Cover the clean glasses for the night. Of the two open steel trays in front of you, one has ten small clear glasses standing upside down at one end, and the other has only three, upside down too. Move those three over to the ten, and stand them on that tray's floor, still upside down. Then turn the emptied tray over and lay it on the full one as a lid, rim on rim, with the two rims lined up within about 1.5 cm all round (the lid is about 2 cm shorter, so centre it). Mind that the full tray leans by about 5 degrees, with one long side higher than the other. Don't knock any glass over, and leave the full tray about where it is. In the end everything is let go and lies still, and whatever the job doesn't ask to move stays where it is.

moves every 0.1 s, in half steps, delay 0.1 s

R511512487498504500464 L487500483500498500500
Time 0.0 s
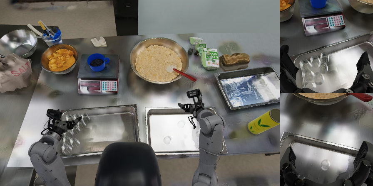C561 R578740370477557579596500528121e588752258 L408738349527529592596496473121e420763231

R522524475496508500464 L476498464500496500500
R533540462494512500475e532502446 L464500447498494502500
R537546456492514499493e541500435 L460500441498492502500
R539548453490512495500 L458500441498492502500
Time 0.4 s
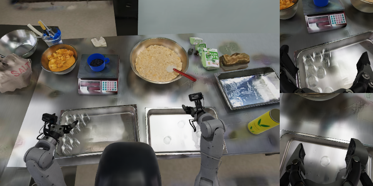C561 R583746364483559579598501520085e591754250 L402737340523529593597497477121e419763225

R537546452492512497500 L458502441498492502500
R537546452492514497500 L456502439498492502500
R537546454492514499500e524494440 L458502439496492502500
R535544456494512500500e526490438 L458502439496492502500
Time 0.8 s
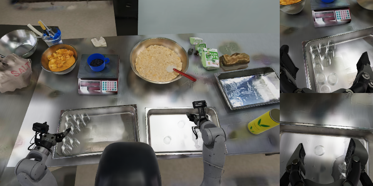C561 R589754356490563577599501512085e594755241 L394737330519530593598497481121e419762217

R539548453492512495500 L458500439498492502500
R537546452492512497500 L458500441498492502500
R535546454492512499500 L458500439498492502500e498480444
R537546452492514499500e506494448 L456502437498492502500e498476440
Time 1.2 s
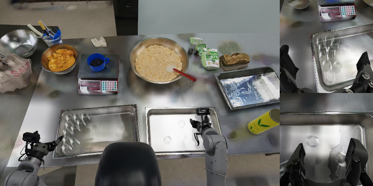C561 R598763347498567574600500503085e596754228 L385736317514531594599498486121e420759207

R535546454492514499500e506492448 L458502439496492502500
R535546452492512499500 L458500441496492502500
R537546452492514499500 L456502439498492502500
R535544454492514499500 L456504439498490500500
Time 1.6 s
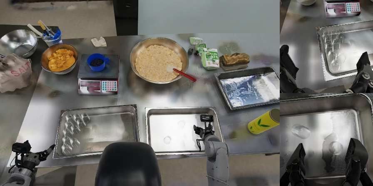C561 R605772337505570571600500493085e596754220 L377735305509532594600499491121e420754196

R524534466494510500500 L458502443498490500500e502466444
R516522475496506500500 L463502449498492502500e496462444
R511516483498504500500 L471506456494496502500
R511512487498504500500 L476502466496496500500
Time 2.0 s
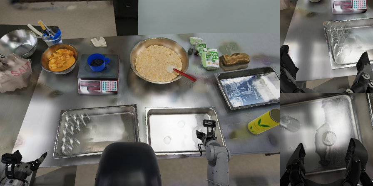C561 R609777333509572568599500488085e594754215 L371735296504533594600499496121e421749189

R509510491e507492488 L480500473
R506506494e509492493 L484500477e498470466
R504504496 L487502481500496500500e497466462
L489506483
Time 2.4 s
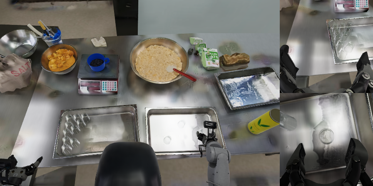C561 R610779331509573568599500487085e594753213 L367735290502533594600500498121e420745183

L493504485
L491502485
L491500487498498500500e496468472
L491500489e494462466
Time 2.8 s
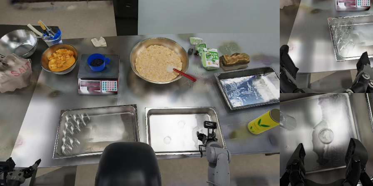C561 R610779331510573568599499487085e594753213 L365734288501533594600499499121e420741180

L497506492
L498504498
L500502500
hold
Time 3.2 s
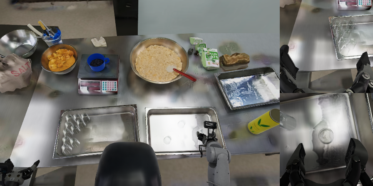C561 R610779331510573568599499487085e594753213 L365735287501534594600500499121e419738177

R500510504
R499520510
R499540518
R498552524
R496558524
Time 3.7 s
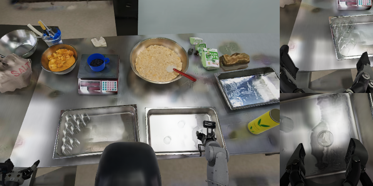C561 R611785334510573568599499486085e594754215 L365735287501535594600499499121e419738177

R496556522
R497544512
R496534504
R496516502500500500460
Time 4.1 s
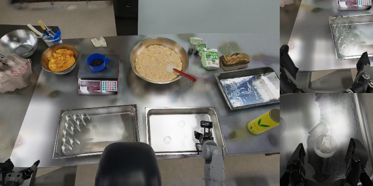C561 R611794337510573568599499486085e593755216 L365735287501535594600499499121e419737177

R496506502500500500460
R498500502500500500460
R498500502500500500460
R498500502500500500460
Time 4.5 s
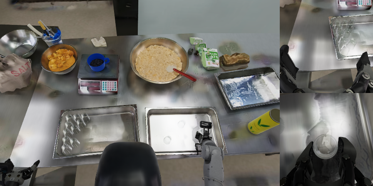C561 R611795337510573568599499486046e592756216 L365735287501535594600499499121e419737177

R498500502500500500460
R498500500500500500460
R496484502
R496468502
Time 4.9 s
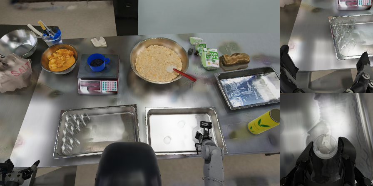C561 R610795336510574567599499486045e593755217 L365735287501535594600500499121e419737177

R495436508
R493414510
R489408515
R485414517
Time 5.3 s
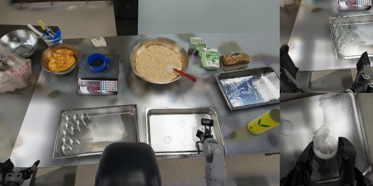C561 R609781337510574567599500486045e595754219 L365735287501535594600500499121e419737177

R489448511
R497476508
hold
hold
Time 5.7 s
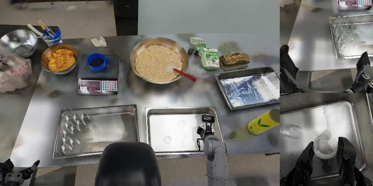C561 R607775339510573567599499486045e597753222 L365735287501535594600500499121e419737177

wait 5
R478500502500496500490
R458498503500492502490
R435496506498486502490
R425496507498484500490
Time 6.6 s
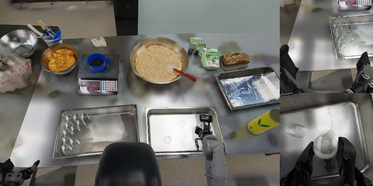C561 R602774339507573568599500490045e597753222 L365735287501535594600500499121e419737177

R427496509500484500490e511492509
R429496507500486500490e515490509
R427496505500486500490
R427494505500484500490
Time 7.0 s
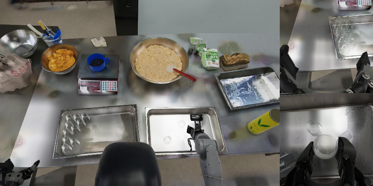C561 R586774341499574567600500501045e598753225 L365735287501535594600500499121e419737177

R427494507500484500490
R425494509500486500490
R427496507500486500490e512490527
R425496507500484502490e514488529
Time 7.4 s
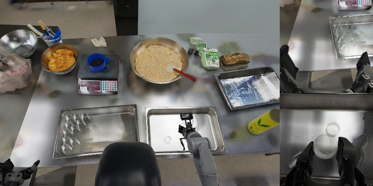C561 R574773342493574567600501510045e598753229 L365735287501535594600500499121e419737177

R427494505498484500490
R427494507500486500490
R425492507500486500490
R423494505500484502490e499496538
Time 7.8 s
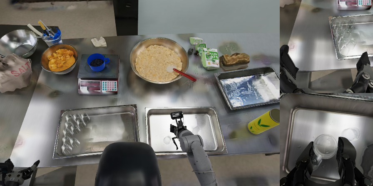C561 R560772343486575565598501520045e598752235 L365735287501535594600500499121e419737177

R425492507500484502490e503492538
R429496505500486498490
R425496505500486500490
R426496501500484502490
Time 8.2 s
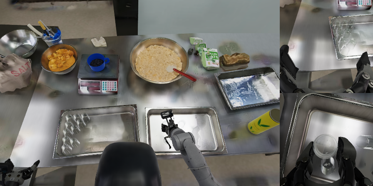C561 R543771344479575562595501531045e597752243 L365735287501535594600500499121e419737177

R428496501500484502490e491496539
R424496501500484500490e491492543
R430496501500486500490
R428496499500486500490
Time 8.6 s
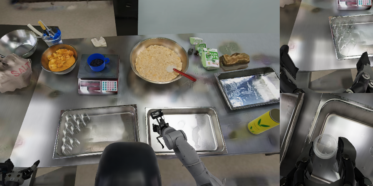C561 R531771344473575560592502540045e594752250 L365735287501535594600500499121e419737177

R424496497500486500490
R424496497500484502490e483492541
R424496497500484502490e485488543
R428498497500484500490
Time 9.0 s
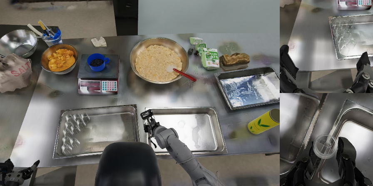C561 R515770344466576556587503550045e588752258 L365735287501535594600500499121e419737177

R428498495500486500490
R426498493498486500490
R422496491498484502490e471490540
R426496493500484502490e477486539
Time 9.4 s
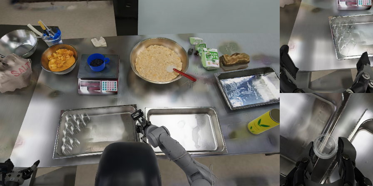C561 R500770342460576551581504558045e583752265 L365735287501535594600500499121e419737177

R428498493502486500490
R425498489500484500490
R425498487500484502490
R425498487500486502490
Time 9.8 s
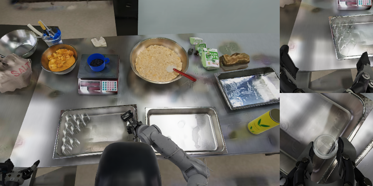C561 R487770341455576547575504566045e577750271 L365735287501535594600500499121e419737177

R423500485500484500490e465484536
R425498485500484500490e469480536
R429498487500486500490
R425498483500484502490
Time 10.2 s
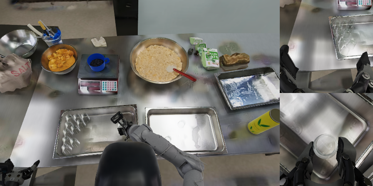C561 R475770338451576542569505572045e570748276 L365735287501535594600500499121e419737177

R425498481500484502490
R425500483498484500490
R423500483498484500490e454482527
R425498483500486502490e458480523
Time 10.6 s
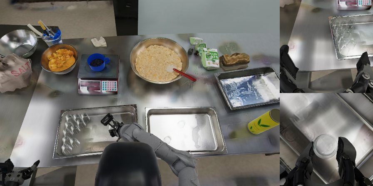C561 R458770335446576535560506580045e560747280 L365735287501535594600500499121e419737177

R429498483500486500490
R425500481500484500490
R425498481500484502490
R425502481500484502490
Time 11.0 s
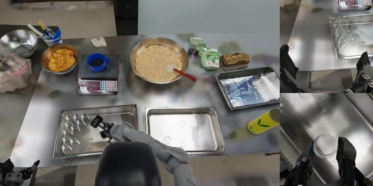C561 R445770332442576529551507585045e551743284 L365735287501535594600500499121e419737177

R423506483500484500490
R437506484498488500490
R443514484498490502490
R441526486500488502490
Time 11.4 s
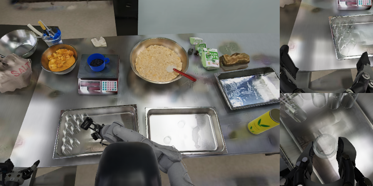C561 R432772330439576523544507590045e541741284 L365735287501535594600500499121e419737177

R451544489500490500490
R464548492
R480536495
R486532493
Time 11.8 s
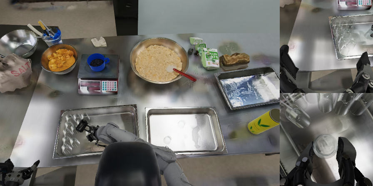C561 R425780329438576521540508591045e535741283 L365735287501535594600500499121e419737177

R490532497
R492536495
R492528495
R492522495
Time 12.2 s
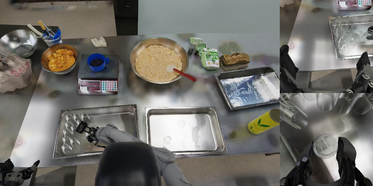C561 R424786329438576521540508591045e534742282 L365735287501535594600500499121e419737177

R494512496e498494506
R496510496e500492506
R498512502
R498518500
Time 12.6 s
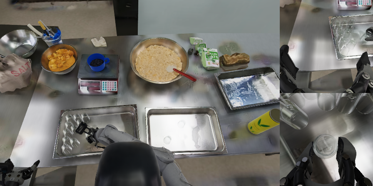C561 R423788329438576521540508591045e534741282 L365735287501535594600500499121e419737177

R496516498
R494512496
R494508496
R494504494
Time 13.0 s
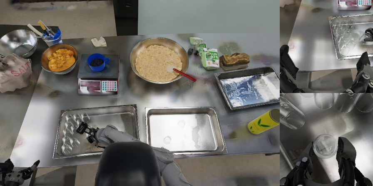C561 R423791330438576521540508591045e533741282 L365735287501535594600500499121e419737177

R496502494
R496500496
R496500496
R496500496
R496500496
R496500496
R498502496
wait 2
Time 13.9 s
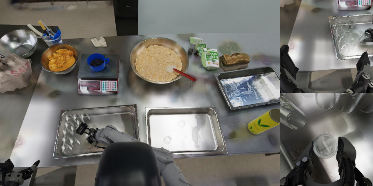C561 R423791329438576521540508591045e533741282 L365735287501535594600500499121e419737177

hold
hold
R500500500500498500525
R500500500500498500525
R502500502500500500521
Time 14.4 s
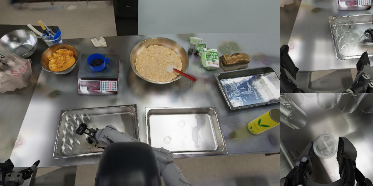C561 R423791329438576520539508592056e533742282 L365735287501535594600500499121e419737177

R502500502500502500505
hold
hold
hold
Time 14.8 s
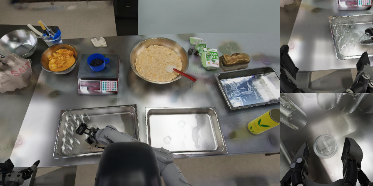C561 R423791329438576521540508592069e533742282 L365735287501535594600500499121e419737177

R512484499
R522466496
R539438491
R553420490
R564424500502504502500
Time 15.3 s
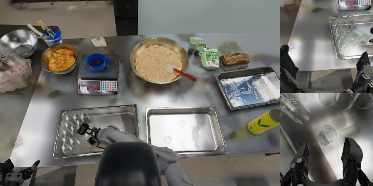C561 R430780326439576520540508591069e541742283 L365735287501535594600500499121e419737177

R572438509502508500500
R575466517502512500500
R573482521502514500500
R567494521500514498500
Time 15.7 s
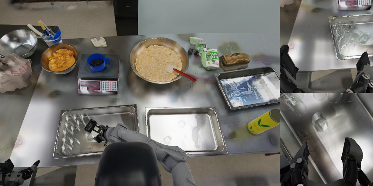C561 R442772328440576525545507589069e551743284 L365735287501535594600500499121e419737177

R565496522500514500500
R568498525502516500500
R570502525502516498500
R571502523500516498500
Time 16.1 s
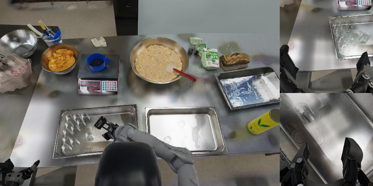C561 R457772332443576532555506583069e562744282 L365735287501535594600500499121e419737177

R572500525500516500500
R570500525502516500500
R571502523502516498500
R573502521502516498500
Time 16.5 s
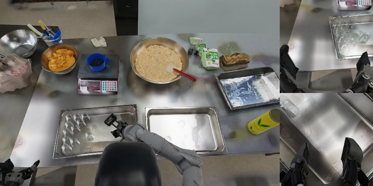C561 R470772337448576539564505577069e572745279 L365735287501535594600500499121e419737177

R571500523500516500500
R571500521500516500500
R573502519502516500500
R571502517502516498500
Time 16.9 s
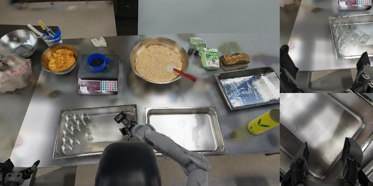C561 R482772340452575544571504570069e579744276 L365735287501535594600500499121e419737177

R573504517500516498500
R573502517500516500500
R571502515500516500500
R571502513500516498516
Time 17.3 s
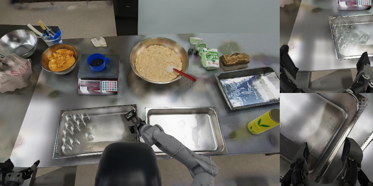C561 R498772344458575551579503561069e589744270 L365735287501535594600500499121e419737177

R573502511502516500516
R571504511502514500510
R574506509500514498500
R576504509500516498500
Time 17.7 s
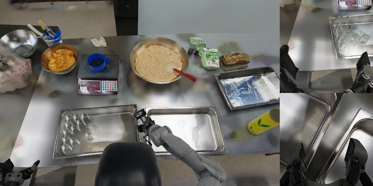C561 R510773346463575555584502554084e595742265 L365735287501535594600500499121e419737177

R572504507500516500500
R572504505500514500500
R576504503500514498500
R574504503502514498500
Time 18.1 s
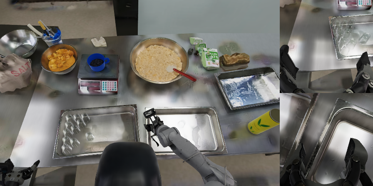C561 R526773347470575559590502544084e603739258 L365735287501535594600500499121e419737177

R572506503502514500500
R576508501500516500500
R576508501500516498500
R574506499500514498500
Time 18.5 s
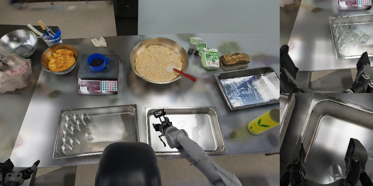C561 R541774348476574563594501534084e609736251 L365735287501535594600500499121e419737177

R576506499500514498500
R576506499500514498500
R574506499500514500500e518484465
R578506499500516500500e518484465
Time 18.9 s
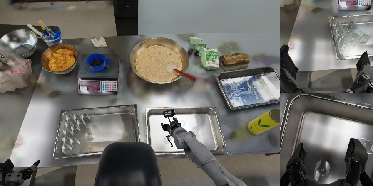C561 R555775348482574565597501525084e614731245 L365735287501535594600500499121e419737177

R574508499500516498500
R570508499500514498500
R562506500500512498500
R554504500500510498500
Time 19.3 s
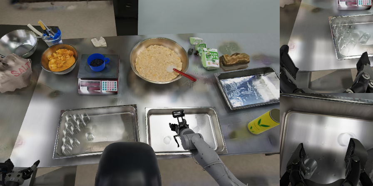C561 R566776348488573567599500517084e617728240 L365735287501535594600500499121e419737177

R542504499500508500500
R536504500500506500500
R520502499
R516500499500504500500
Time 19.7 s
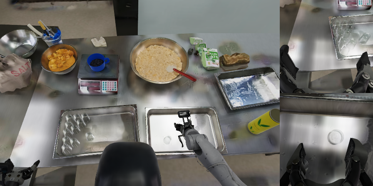C561 R574777348492573568599500512084e619725237 L365735287501535594600500499121e419737177

R516500501
R518500501500504500500
R520500501
R518500501500504500500
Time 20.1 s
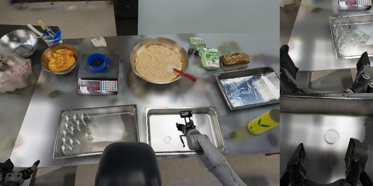C561 R577777348493573568599500510084e619723236 L365735287501535594600500499121e419737177

R518500501
R514500501
R508500501
hold
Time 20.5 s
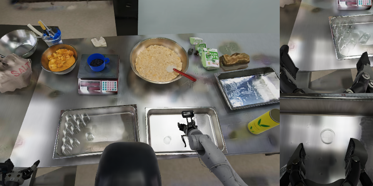C561 R580777348494573568600500509084e620723236 L365735287501535594600500499121e419737177

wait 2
R502510506
R501522510
R497542518
R494556524
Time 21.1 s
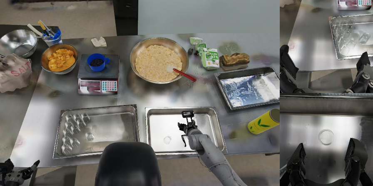C561 R580782350495573568600499509084e618726237 L365735287501535594600500499121e419737177

R493562522
R493560520
R495546512
R496534506
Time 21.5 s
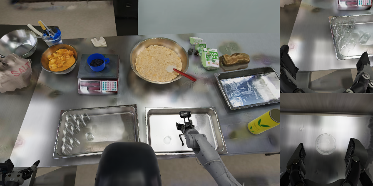C561 R580792353495573568600499509084e615732239 L365735287501535594600500499121e419737177

R498516502500502500460
R498506500500502500460
R498500502500500500460
R496500500500500500460
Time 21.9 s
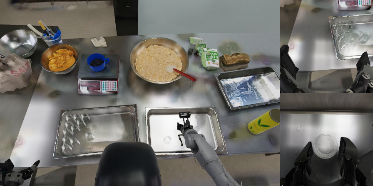C561 R580795353495573568600500507048e614734239 L365735287501535594600500499121e419737177

R498500500500500500460
R498500500500500500460
R498500500500500500460
R496484500
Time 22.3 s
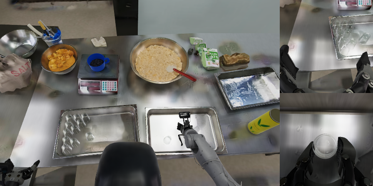C561 R580795353495573568600500507044e614734239 L365735287501535594600500499121e419737177

R496468500
R496436504
R494416506
R487408507
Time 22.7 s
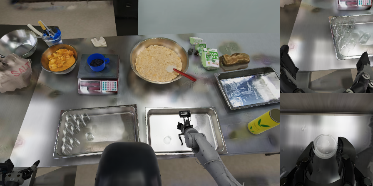C561 R578785353495574567600500507044e615731240 L365735287501535594600500499121e419737177

R483414507
R490448505
R496476506
hold
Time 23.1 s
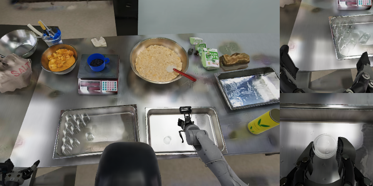C561 R576775353495573568600499507044e617728241 L365735287501535594600500499121e419737177

hold
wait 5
R478500498500494500490
R458498499500490500490
R436496500500486502490
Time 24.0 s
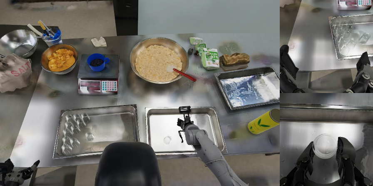C561 R573775353493573568599499510044e616729243 L365735287501535594600500499121e419737177

R426492501498484502490
R424492501498484502490
R424490501500484502490
R424492501500484500490
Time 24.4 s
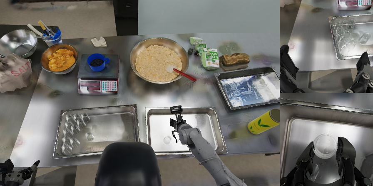C561 R559773353486574565598500521044e612733248 L365735287501535594600500499121e419737177

R426492501500484500490
R422492501500482502490
R422492501500482502490
R426492501500484502490
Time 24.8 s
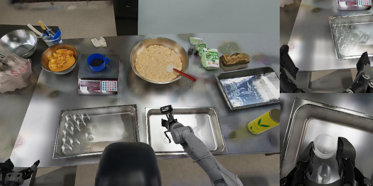C561 R544772353478575563595501532044e607737254 L365735287501535594600500499121e419737177

R426494501500486502490
R424494499500484502490e462524531
R426494499500484502490
R426494499500484502490
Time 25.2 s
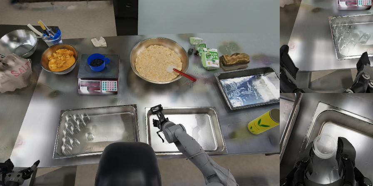C561 R529771352471575560591502542044e601740260 L365735287501535594600500499121e419737177

R424494499500484500490
R426494499498484500490
R424494501498484502490
R424496501500484502490
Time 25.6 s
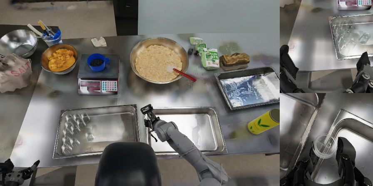C561 R515770352464575555586502552044e594742266 L365735287501535594600500499121e419737177

R424496499500484502490
R426498497500484500490
R424496499500484500490
R426498499498484502490
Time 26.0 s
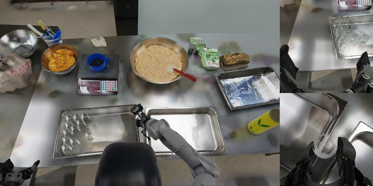C561 R500770352458576551579503561044e586743273 L365735287501535594600500499121e419737177

R426496499498482502490
R424498497498482500490
R424498497500484500490
R424498497500484502490
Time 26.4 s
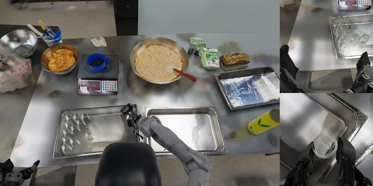C561 R486770351452576544571504570044e577743279 L365735287501535594600500499121e419737177

R424500497498484502490
R426500497498484502490
R424498497500484502490
R422500497500484500490
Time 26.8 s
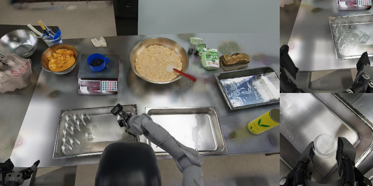C561 R471770351447576538563505577044e567742283 L365735287501535594600500499121e419737177

R424500495498484500490
R424498495498482502490
R424498497498482502490
R428500497498484500490
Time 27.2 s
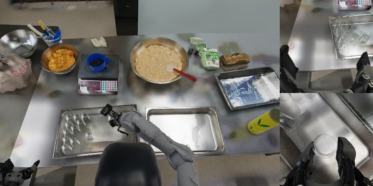C561 R457770350443576530553506584044e556739287 L365735287501535594600500499121e419737177

R426506497500484500490
R422510497500484502490
R442510496498488502490
R452520497498492500490
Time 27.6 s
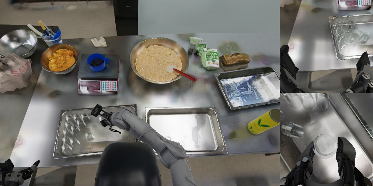C561 R443772350439576524544507589044e545736289 L365735287501535594600500499121e419737177

R450532499500490500490
R456550497500492500490
R470554500
R486540499
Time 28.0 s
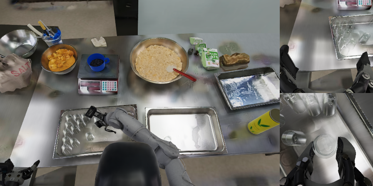C561 R435780350438575522540507591044e537734289 L365735287501535594600500499121e419737177

R492534495
R492534499
R494538498
R494530498
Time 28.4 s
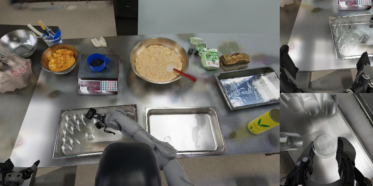C561 R434786351438576521540507591044e534735287 L365735287501535594600500499121e419737177

R496524496
R496520498
R496518498
R496518498
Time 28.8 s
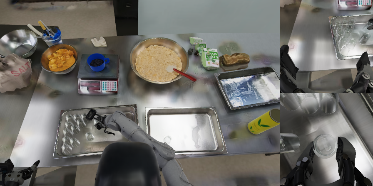C561 R434790351438576521540507591044e533735287 L365735287501535594600500499121e419737177

R496518498
R496516498
R498510496
R498506496
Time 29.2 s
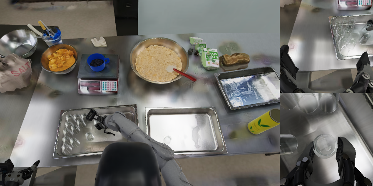C561 R433792351438576521540507591044e532735287 L365735287501535594600500499121e419737177

R498504498e502492504
Re502492506
R504502502
R504502502
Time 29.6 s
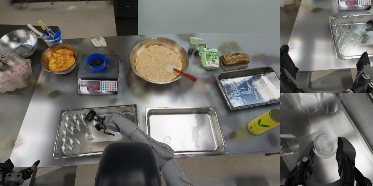C561 R433793350438576521540507591044e532734287 L365735287501535594600500499121e419737177

hold
hold
hold
R500500500500498500526
R500500500500498500526
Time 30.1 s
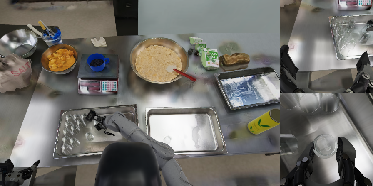C561 R433793350438576521540507591045e532734287 L365735287501535594600500499121e419737177

R500500500500500500522
R500500498500500500506
hold
hold
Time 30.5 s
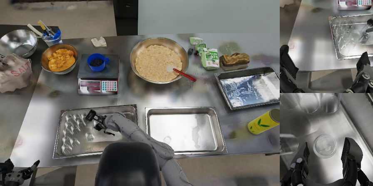C561 R433792350438576521539507592068e533734287 L365735287501535594600500499121e419737177

hold
R510486497
R521468493
R535438490
R547420487
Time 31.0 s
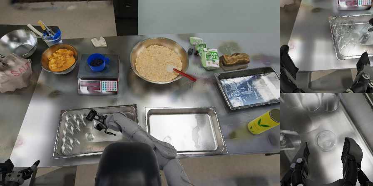C561 R436788349439576520539507592068e537735288 L365735287501535594600500499121e419737177

R561422492502504502500
R570432497502510502500
R574458499502514500500
R574478499502516500500
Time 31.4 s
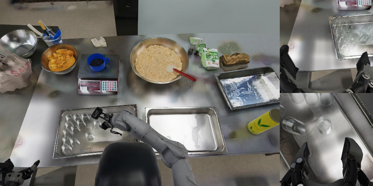C561 R448774347439576523544507590068e551736289 L365735287501535594600500499121e419737177

R562490500502514500500
R564496502502514500500
R570498501502518498500
R574502503502518498500
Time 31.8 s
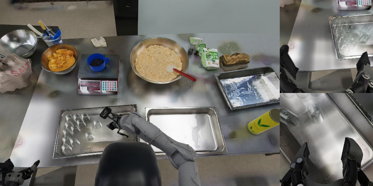C561 R461771347443576531553506584068e562739286 L365735287501535594600500499121e419737177

R572502501502518500500e548522471
R576502501502520500500e548520467
R568502499502518500500
R570502497502518498500
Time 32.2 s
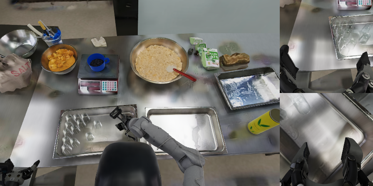C561 R475772347448575539564505576068e573743281 L365735287501535594600500499121e419737177

R575502495502518498500
R571502495502516500500
R571504491502516500516
R573504489502518498516
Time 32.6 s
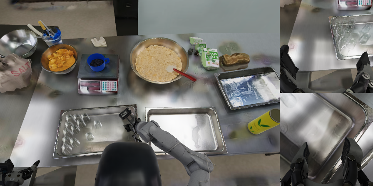C561 R491772345454575547574504567074e584744274 L365735287501535594600500499121e419737177

R569506489502516498510
R569506485502516498500
R573506483502516498500
R567504483502514500500
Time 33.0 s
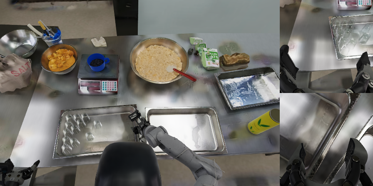C561 R504773342460575553581502558084e593743266 L365735287501535594600500499121e419737177

R567506481502516500500
R570508475500516498500
R568508475500514498500
R568506477502514498500
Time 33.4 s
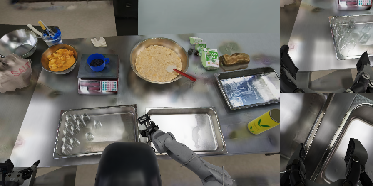C561 R516774338465574557587502550084e601741258 L365735287501535594600500499121e419737177

R570508475502514498500
R568508473500514498500
R570510473500514498500e538476442
R570508473502514498500e536470438
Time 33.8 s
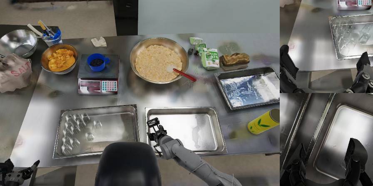C561 R529775333472574561591501541084e610737248 L365735287501535594600500499121e419737177

R566510472500514500500
R564510474500514498500
R560508478500512498500
R548506479500508498500
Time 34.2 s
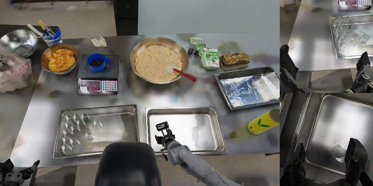C561 R541776328477573564595501532084e616730238 L365735287501535594600500499121e419737177

R541506485500508496500
R533504486500506498500
R519502493
R516502495500502498500
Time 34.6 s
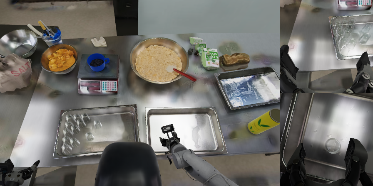C561 R548777325481573565596500528084e620722234 L365735287501535594600500499121e419737177

R514502495500504500500
R516502495
R514500495500504498500
R514500495
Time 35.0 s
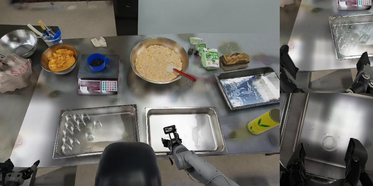C561 R552777324483574566597500525084e622718232 L365735287501535594600500499121e419737177

R514500495502502500500
R512500497
R506502496e500500494
Re498506496
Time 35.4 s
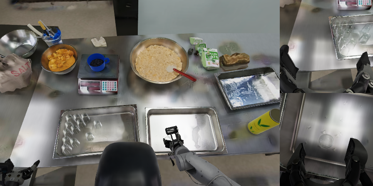C561 R554777323484573566597499524084e622716231 L365735287501535594600500499121e419737177

hold
hold
hold
R498510504
R496522504
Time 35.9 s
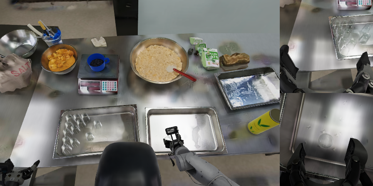C561 R554778323484573566597499524084e622717231 L365735287501535594600500499121e419737177

R496544506
R493558508
R494562506
R494560506
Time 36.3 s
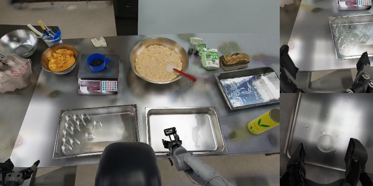C561 R553786325484573567597499524084e620723230 L365735287501535594600500499121e419737177

R496546504
R498534502
R500516502500500500460
R500506500500500500460
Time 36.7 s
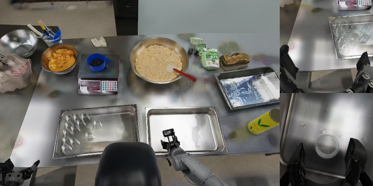C561 R552795325484573566597500524078e617729230 L365735287501535594600500499121e419737177

R500500500500500500460
R500500500500500500460
R500500500500500500460
R500500500500500500460
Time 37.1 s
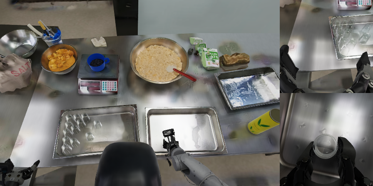C561 R552795325484573566597500524043e617729230 L365735287501535594600500499121e419737177

R500500500500500500460
R500484500
R500468502
R497438512
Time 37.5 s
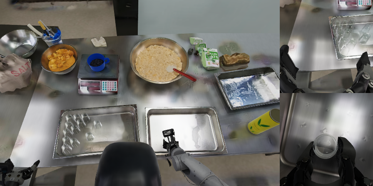C561 R552793325484573566597500524043e617729230 L365735287501535594600500499121e419737177

R495418522
R490410533
R485414537
R488444527e491518517
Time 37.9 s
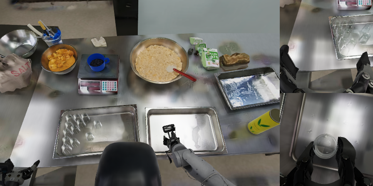C561 R550778328484575565597500524043e618727234 L365735287501535594600500499121e419737177

R495474516e492514505
R500496504
hold
hold
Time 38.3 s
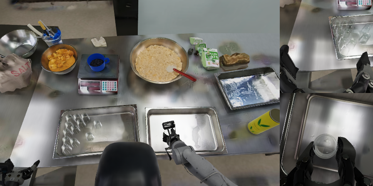C561 R549775330484573566597500524043e617729235 L365735287501535594600500499121e419737177

hold
R479498507500496500490
R459496513500490500490
R438490520500486502490
R432488525500484502490
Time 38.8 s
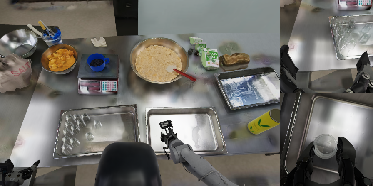C561 R543775332481574564596499530043e614733240 L365735287501535594600500499121e419737177

R430488525500484502490
R428488525500484502490
R426488525500482502490
R428488525500484502490
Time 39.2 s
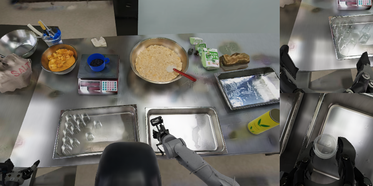C561 R529773337472575561591500541043e606740250 L365735287501535594600500499121e419737177

R430488525500484502490
R426488523500482502490
R430490521500484502490
R429490517500484502490
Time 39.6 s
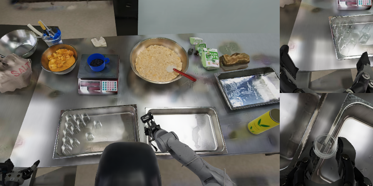C561 R517772340466575557586502550043e599744258 L365735287501535594600500499121e419737177

R427490515498482500490
R431492511500484500490
R429492509500484502490
R426494503498482502490
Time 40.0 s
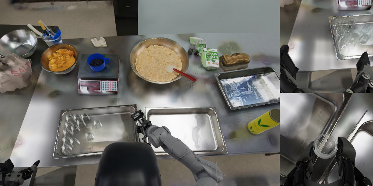C561 R502771343458575551579502561043e589745267 L365735287501535594600500499121e419737177

R430494501498482502490
R430494497500482502490
R426496493498482500490
R430496491498484500490
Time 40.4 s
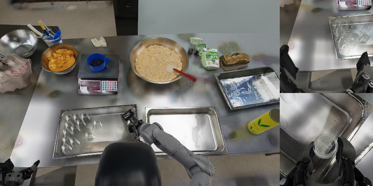C561 R489770343453576545572504570043e582746273 L365735287501535594600500499121e419737177

R431496489500482502490
R427500485498482502490
R431500483498484502490e464488528
R429498479498482500490e464486528
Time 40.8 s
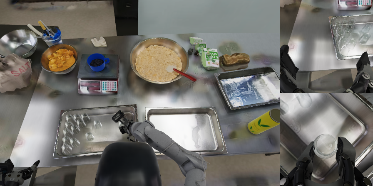C561 R474770340446576537562506578043e573745278 L365735287501535594600500499121e419737177

R431498479500480500490
R429498477500482502490
R431504477498484502490
R427506477498482500490
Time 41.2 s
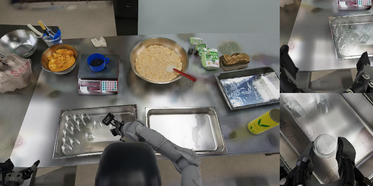C561 R462770336442576530553506585043e566744282 L365735287501535594600500499121e419737177

R441506482500486500490
R445514484500486500490
R445528484498486500490
R453542489498490500490
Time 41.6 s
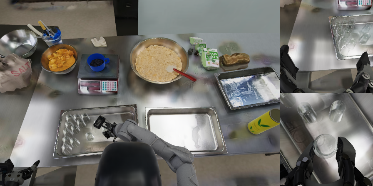C561 R449774332439576522542507590043e557743284 L365735287501535594600500499121e419737177

R466548494
R482538495
R490534495
R492532499
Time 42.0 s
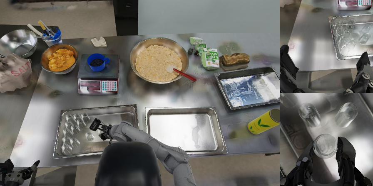C561 R444781332438576521540507591043e552744283 L365735287501535594600500499121e419737177

R496534500
R496528500
R496522500
R496520498
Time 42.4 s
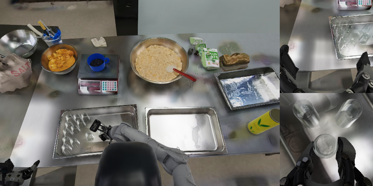C561 R443787332439576521540508591043e551745282 L365735287501535594600500499121e419737177

R496518498
R496518498
R496516500
R496514500
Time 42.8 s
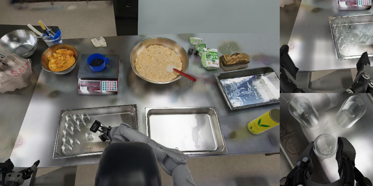C561 R443789332439576521540508591043e551746282 L365735287501535594600500499121e419737177

R498508500
hold
hold
hold
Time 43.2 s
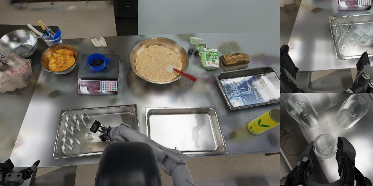C561 R442791332439576521540508591043e550746281 L365735287501535594600500499121e419737177

R500500498500498500527
R500500498500498500527
R500500500500500500522
R502500500500500500506
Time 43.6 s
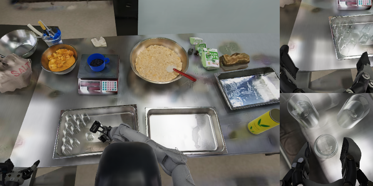C561 R442791332438576520539507592068e550746281 L365735287501535594600500499121e419737177

hold
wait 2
R512486499
R520468495
R537440492
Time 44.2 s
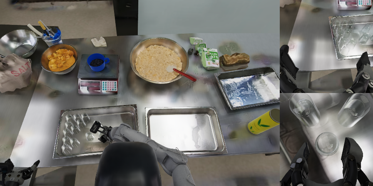C561 R443789331438576520539508592068e552746281 L365735287501535594600500499121e419737177

R549422489
R554426496498506500482
R556440502494512498482
R554462508490518497489
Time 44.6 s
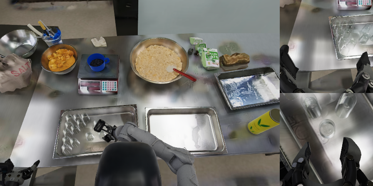C561 R454775328440578520543510590053e560745282 L365735287501535594600500499121e419737177

R551478512486524495500
R553492514480528493500
R551496516480528493500
R551500520480530493500e523476516
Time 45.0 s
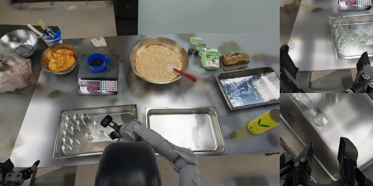C561 R465773330448583520560518578052e564743283 L365735287501535594600500499121e419737177

R551500518480530493500e527468520
R557502522481530489500
R555504518481530491500
R551502518480530493500
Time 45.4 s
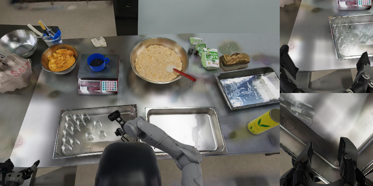C561 R475774333457589517576525560052e568738286 L365735287501535594600500499121e419737177

R553500518478530493500e525460520
R553500520479530491500e528452524
R560500526483530489500
R555502520481530491500
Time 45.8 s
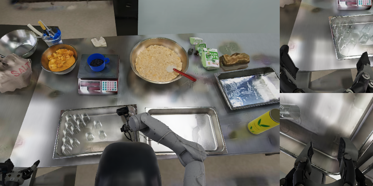C561 R484774335465593512587528541052e572733288 L365735287501535594600500499121e419737177

R553502518481530491500
R553500518481530491500e521458515
R553500518480530493500e523452518
R567506521485526487500
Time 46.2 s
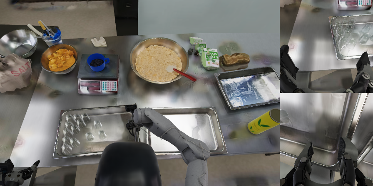C561 R495775338473596503595527514052e575727290 L365735287501535594600500499121e419737177

R573512515487522483500
R566516505493512483500
R556516502499504486500
R546514499501502490500e530468500
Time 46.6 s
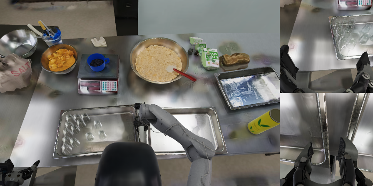C561 R508778339483599500599517504052e580722291 L365735287501535594600500499121e419737177

R538510499501502492500e526466502
R536506502501502490500
R526504500500502494500
R518504499
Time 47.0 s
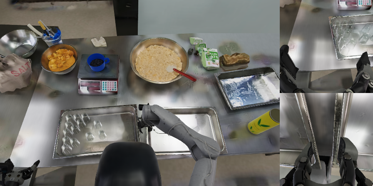C561 R514780339488599500599512503052e583718291 L365735287501535594600500499121e419737177

R518504501500500496500e510474503
R516506499e510468505
R520502503502500494500
R520504501500500494500
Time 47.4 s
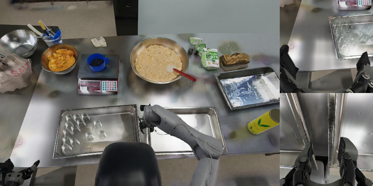C561 R517781338490599500599510503052e585714291 L365735287501535594600500499121e419737177

R512502501
R506500502e502480504
Re502482504
R506498504
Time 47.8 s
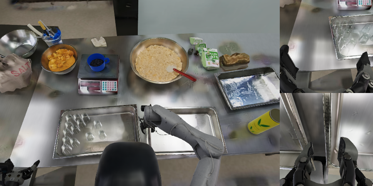C561 R518782338491600499600509503052e586712291 L365735287501535594600500499121e419737177

R502498502
hold
R500514502502500496500
R500530500503500492500
R498552496499500492500
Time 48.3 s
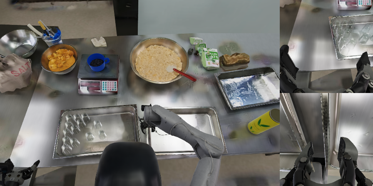C561 R518784339494600501600506503052e585712292 L365735287501535594600500499121e419737177

R496564496498500494500e479516507
R498556496e484512505
R500540496
R500524500
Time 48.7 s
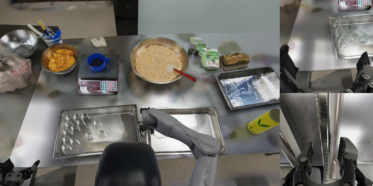C561 R518794338497600501600503503052e582715292 L365735287501535594600500499121e419737177

R498516498
R498508498500500500460
R498504498500500500460
R500500500500500500462
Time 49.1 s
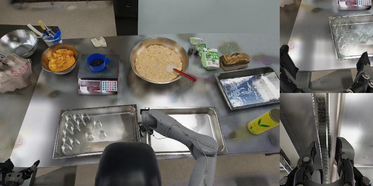C561 R518796338497600500600503503030e582716292 L365735287501535594600500499121e419737177

R498500500500500500480
R498500500500500500483
R498500500500500500483
R498500500500500500483
R498484500
R498468500500500502490
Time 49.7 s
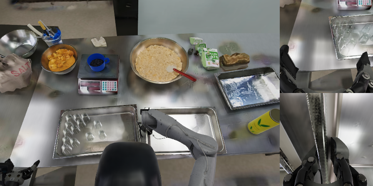C561 R518796338497600500600503503018e582715292 L365735287501535594600500499121e419737177

R498428502499500508490
R498398502499500510490
R496382506501500510490e526428500
R495382508503500510486e524424498
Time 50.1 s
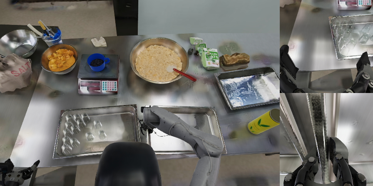C561 R518783337493600498600507503015e585709292 L365735287501535594600500499121e419737177

R501410508504500506487
R503440508504500504488
R500470504502500502489
R498484504e502484500
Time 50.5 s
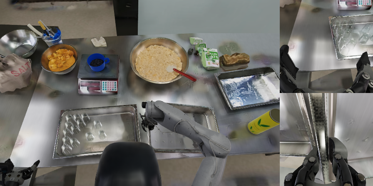C561 R518769338489599499599511503012e588700292 L365735287501535594600500499121e419737177

R498492504
R498494504
R498494502
R498494502
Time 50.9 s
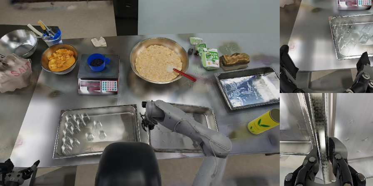C561 R518768338489599499599511503012e588698292 L365735287501535594600500499121e419737177

R498494502
R498494504
R498494504
R498496502
R498496502
R498496502
R498496502
R498496502
R498496502
R500496502
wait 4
R500492502500500502490
R498484502
R496464500500500506490
R496448500499500508490e511458493
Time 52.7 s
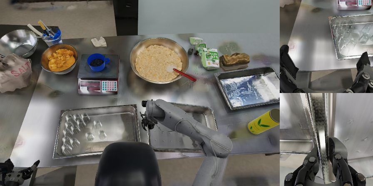C561 R518765338487599500599513503012e589697292 L365735287501535594600500499121e419737177

R496424500499500512490e513444489
R500408502501500510490
R498394502501502512490
R492384501499502516490
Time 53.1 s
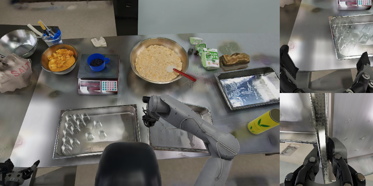C561 R517749338480598499598520504011e591688290 L365735287501535594600500499121e419737177

R490380503500500522491
R490384503500500524491e513452479
R488388503500502530492e516460477
R488392503500504532492
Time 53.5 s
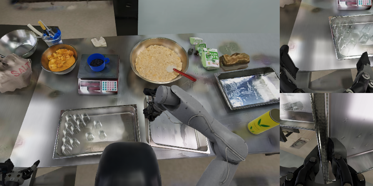C561 R513723337461592498592539504009e593680286 L365735287501535594600500499121e419737177

R486396505500502534492
R482396501498500536492
R480394501498502534492
R478392500498502532493e501474490
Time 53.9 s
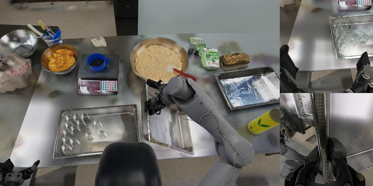C561 R510704338443582498582557503008e595677284 L365735287501535594600500499121e419737177

R474386500498500528493e491460491
R474384502500500522494
R474384502501502520493
R470378498501500520492
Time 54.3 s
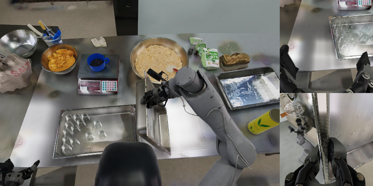C561 R504680338427569498569573502009e592671283 L365735287501535594600500499121e419737177

R464380498500498522492
R462386499500500522493
R456402499498500522493e462458499
R450412499498500522493e462462499
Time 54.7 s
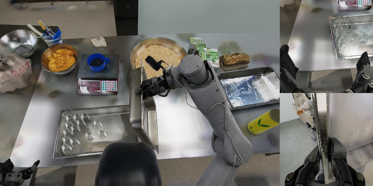C561 R496657337417556497556583502008e585665285 L365735287501535594600500499121e419737177

R446432504498500522493
R441442506496500524494
R434456503494498526494
R430468503494498526494
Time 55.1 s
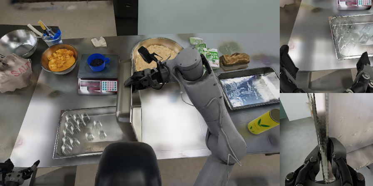C561 R484645339410543498543590501008e579663287 L365735287501535594600500499121e419737177

R454484501495496518494
R452494499497496518494e487510511
R439496506496498522494e485518515
R446504504495498516493
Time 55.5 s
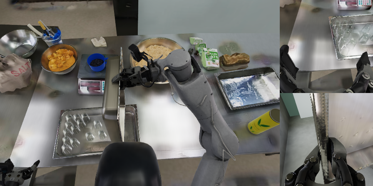C561 R474643340405531497531595500008e575666290 L365735287501535594600500499121e419737177

R444508502495496518493
R436504504496496524493
R440508502495496522493
R438508500493496522493
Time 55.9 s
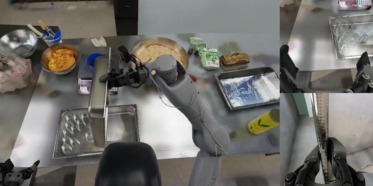C561 R461646342402518495518598497008e570672295 L365735287501535594600500499121e419737177

R432504501494496524493
R438504500495496522493
R438504502495496522493
R435504506494498524493
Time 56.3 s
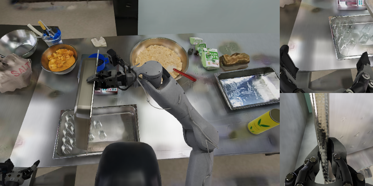C561 R448648343400504494504600495009e563679298 L365735287501535594600500499121e419737177

R440504504495498522492
R438504502495496522492
R433502505494496526492
R440504504495498522492
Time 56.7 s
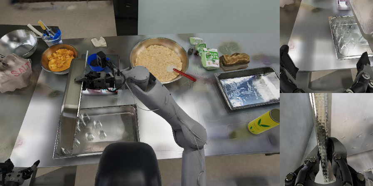C561 R437649345401491494492599493010e554684300 L365735287501535594600500499121e419737177

R444504502495498520491
R450498503497498520490e440530498
R456502503495498516490e444528496
R470496500495496514490
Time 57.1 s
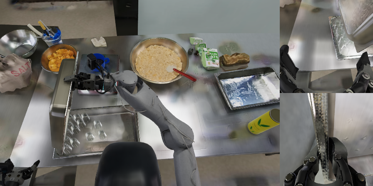C561 R425652346402479494480597491012e542689300 L365735287501535594600500499121e419737177

R476494496497496512490
R480494501497498512490
R482496499497498510490
R484494499497498508490
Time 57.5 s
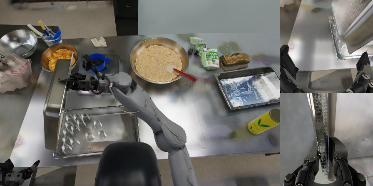C561 R421652346404474493475596489013e536691299 L365735287501535594600500499121e419737177

R486494499499500508490
R492492499499500508490
R492494499497498508490
R490494499497498508490
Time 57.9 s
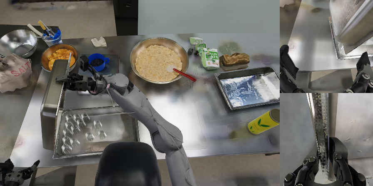C561 R418653347405471494472595489013e533692298 L365735287501535594600500499121e419737177

R492494497500498506490
R498492496
R502490498
R502490498
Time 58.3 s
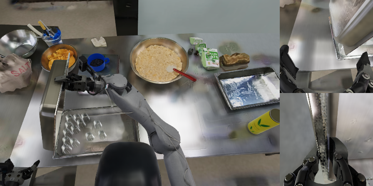C561 R416653347405470493471595489014e531692297 L365735287501535594600500499121e419737177

R502490496
R502490496
R502490496
R502490498
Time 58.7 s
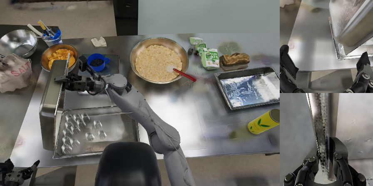C561 R416653347405470493471595489014e530692297 L365735287501535594600500499121e419737177

R502490498
R502490498
R502490496
R502490496
R512504495499500508490
R524518498499500512490
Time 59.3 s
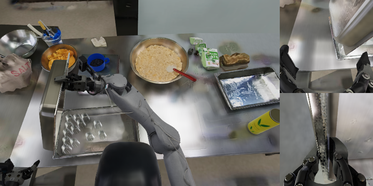C561 R417653346405469493469595489014e532694298 L365735287501535594600500499121e419737177

R532534500497498512490
R534540504497498512490
R534542502499498512490
R536544500499498512490
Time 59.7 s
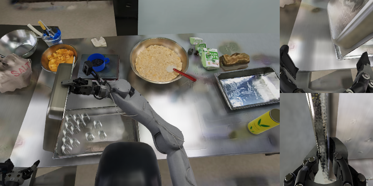C561 R423661346408462493463592489014e538702299 L365735287501535594600500499121e419737177

R538544501497498514490
R538542501497498514490
R540540501499500514490
R542538501499500516490
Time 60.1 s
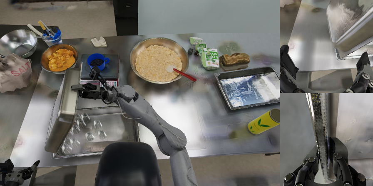C561 R430670347411455492456589488014e543711299 L365735287501535594600500499121e419737177

R546536501497500512490
R546534501497500508490
R550530499
R550534501498500500490
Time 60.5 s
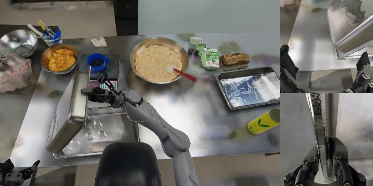C561 R437676347414450493451586488014e549717298 L365735287501535594600500499121e419737177

R550536501
R550540501498500496490e543534487
R546542499498502494490e541534485
R542540501
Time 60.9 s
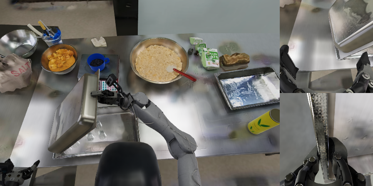C561 R447683347412452494453587488011e557722296 L365735287501535594600500499121e419737177

R532534500
R524528500498500498491
R518524499
R516520499
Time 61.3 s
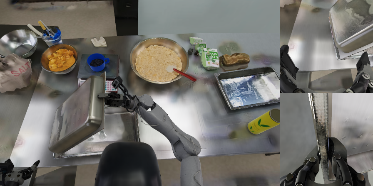C561 R453688348412453495454588488010e563725294 L365735287501535594600500499121e419737177

R512518497498498498492
R510516497
R510516497498500498492
R510516497
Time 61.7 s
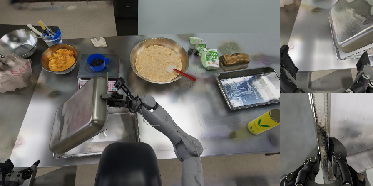C561 R456691348411454495455589488009e565726294 L365735287501535594600500499121e419737177

R508516497
R504510496
R500506496
R498506496
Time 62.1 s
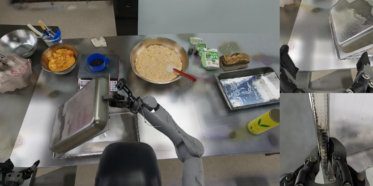C561 R457692348411455496456589488008e567727293 L365735287501535594600500499121e419737177

R498506496
R498506496
R498504496
R498504496
R498504498
R498504498
R510516497500498496514 L503504510496500500460
R522526498501498492508 L507506519492498499460
R528534500501498490513 L518510535488500499460
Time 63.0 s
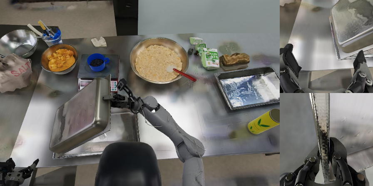C561 R459694347410457495458590488017e569727292 L365736288500537593600499500091e417737177

R528534500501500492507 L521514548482500499460e448476496
R526534500501500492512 L524514554480500499460e436472502
R526536498499498492509 L527516552480500499460
R532546498499498492514 L527516550480500497466
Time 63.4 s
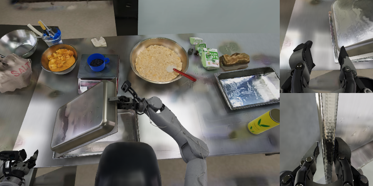C561 R465700347408462494463592488030e574727291 L368739298498549587600497503036e406733178

R538558499501498490510 L527514552480502497479
R540564501501500490514 L524512554480502499491
R538564501501500490509 L524512554482500499500
R536566498499500490513 L524514554482500499500
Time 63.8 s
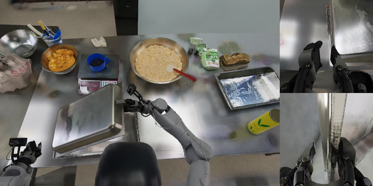C561 R471710347406467493468594489045e578728289 L372742307499560580600495505016e393731185

R534566498499500490509e515520481 L523514552480500499500
R534568498501500490514e511520483 L523514552480500499500
R532564500499500492510 L523514552480500499500e433474574
R530568500499500490511 L521516552480500497500e437466578
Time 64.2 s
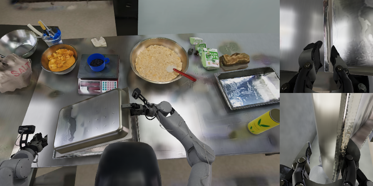C561 R479724346404475492476596489064e581731286 L376746318498572569599494508015e377724199

R526572498501500490506 L520512554482500497500
R524572498501500490508 L521516550482500499500
R522574496499500490505 L521516548482500499500
R518574495499500490508 L521520542486500499500
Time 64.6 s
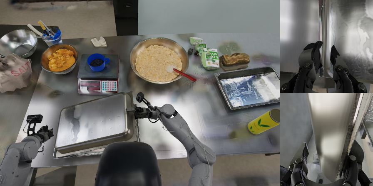C561 R483736346402481492482598490073e582733284 L380749327500580560599493510015e367717212

R516576495499498490506 L519520537490500499500
R515576493499498492508e484522493 L522528528492500499500
R509572493499500492506e482522493 L520526523
R504546496 L515520513
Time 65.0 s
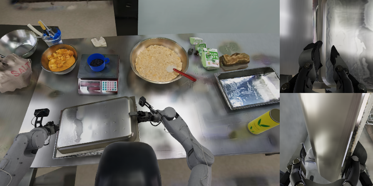C561 R487753345401489491490599490084e581736283 L385754335500584555599493511015e362708223

R502536496500498494506 L513518511
R502538494501498490505 L515520511
R502538494501498488500 L515520509
R500520496500498494500 L508512505
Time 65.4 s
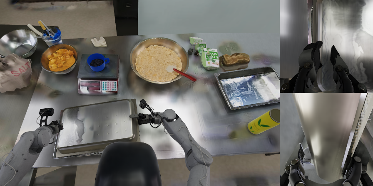C561 R487760344401494491494599491090e580737282 L388758337500584555599493511015e361705226

R500516498500498496505 L504506502
R498518496500498494505 L502504504
R498518496500500494500 L502504504
R498514496500500496500 L502504502
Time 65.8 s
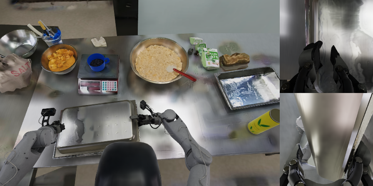C561 R488764344400498490499600491095e579737283 L389759337500584555599493511015e361704227

R500516496500498496500 L502504502
R500518496500498496500 L504504502
R500516498500498494500 L504504502
R500508498
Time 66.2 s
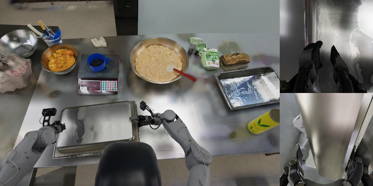C561 R488767344401502489502600492095e579737283 L389760338500584555599493511015e361703228

hold
hold
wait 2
R498502496 L500510500
R499500492 L500522498
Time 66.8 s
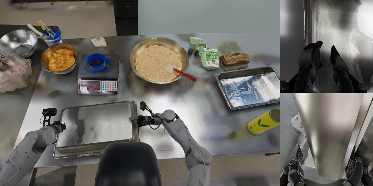C561 R488767344401502489503600492095e579737283 L389761338500584555599493511015e361703228

R497500490 L500526496
R497502488 L502526496
R499502490 L502524494
R500502494 L501520490
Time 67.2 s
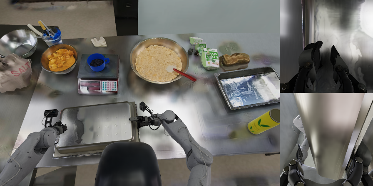C561 R488767342401502489503600492095e580737282 L390764338500583555599493511015e361703228

R502504498 L501518488
R506504498 L501518486
R514504499 L503518486494500500500
R524504500500500498500 L503518486492500501500
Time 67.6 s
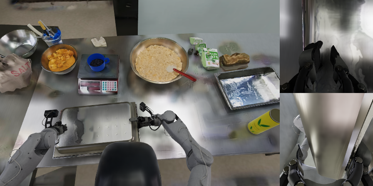C561 R488767341401503489503600492095e581737282 L390765338499582557599494510015e361703228

R534506502500502496500 L503520486494500504500
R536506502500502494500 L503520488494500504500
R534504502 L503520488494500504500
R534502502500500496500 L503520486494500504500
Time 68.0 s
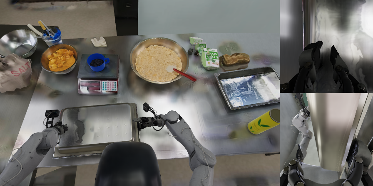C561 R494769341401506489506599492095e584736281 L390765338497583556599496510015e361702229

R536504504500500496500 L503520486494500504500
R538504505500500494500 L501518486494500502500
R538496507 L501508490
R541490509 L502496494
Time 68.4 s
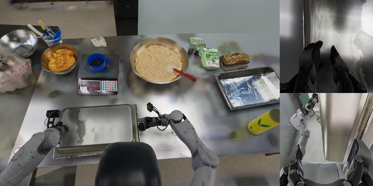C561 R501769342401509489510599492096e587735280 L390766338495583555599499510014e360700230

R543490509 L500470498496500500540
R541488511500502502500 L496446506500500500540
R535476510500502504525 L485426507502500498540
R529468510498502504525e514482501 L478424500502500498540
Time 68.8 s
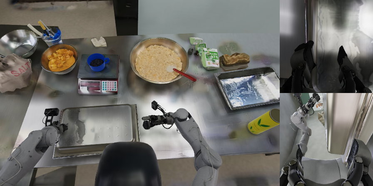C561 R508765344401507489508599492100e589732280 L390759337496585553599499510051e360700230

R524452508497500508516 L472422500504498500540
R520446505499500510500 L472424498502500500540
R512458505499502508500 L480450501502500500534
R508474503 L488476503502498500521
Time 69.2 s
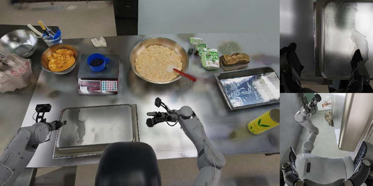C561 R512755345401501489502600492120e592730280 L385745336496585553600499510106e361703228

R506484500498500502500 L496492498500500498508
R506486502 L496492500
R506488502500500502500 L496494500
R504488500 L498494500
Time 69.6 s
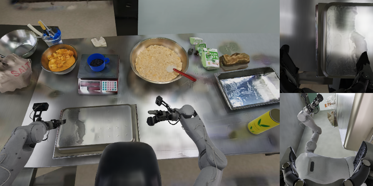C561 R513751346401499490500600491120e593729280 L384742337496584554599498510120e361703228

R504490500500500504500 L498494498
R504490500 L496494498
Re506490502 L498496500
Re504492502
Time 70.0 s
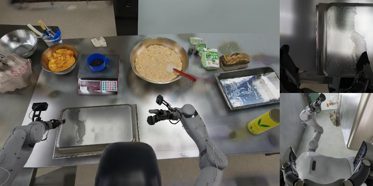C561 R513748346401496490497600491120e594728280 L384741336496584554599498510120e361703228

R502508500
R502508500
R502506498
R500506498
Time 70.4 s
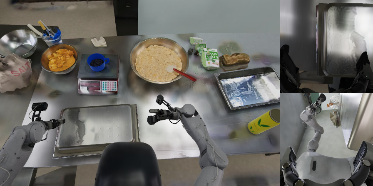C561 R514748346401496490497600492120e594727280 L384741336496584554599498510120e361703228

R500506498
R500506498
R500506498
R502506498
R502508500
R502508500
R500506498
R500506498
R500506498
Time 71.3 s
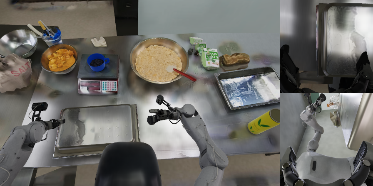C561 R514748346401496490497600492120e594727280 L384741336496584554599498510120e361703228

R502506498
R500506498
R500506498
R502506498
R502506500
R502508500
R500506498
R500506498
R500506498
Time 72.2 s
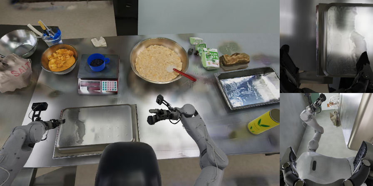C561 R514748346401496490497600492120e594727280 L384741336496584554599498510120e361703228

R502506498
R500506498
R500506498
R502506498
R502508500
R502508500
R500506498
R500506498
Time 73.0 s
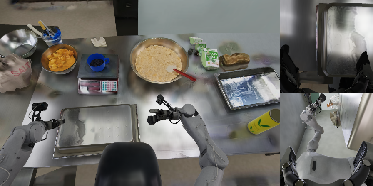C561 R514748346401496490497600492120e594727280 L384741336496584554599498510120e361703228

R500506498
R500506498
R500506498
R502506498
R502508500
R502508500
R500506498
R500506498
R500506498
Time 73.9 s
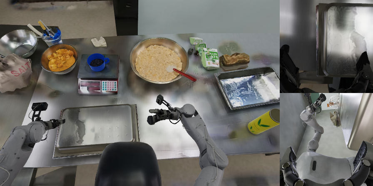C561 R514748346401496490497600492120e594727280 L384741336496584554599498510120e361703228

R500506498
R500506498
R502506498
R502508498
R502508498
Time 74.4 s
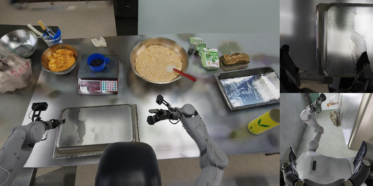C561 R514748346401496490497600492120e594727280 L384741336496584554599498510120e361703228

R502506498
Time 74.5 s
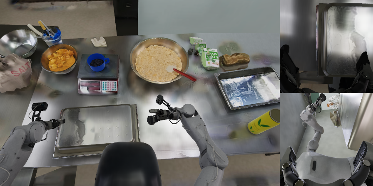C561 R514748346401496490497600492120e594727280 L384741336496584554599498510120e361703228

done
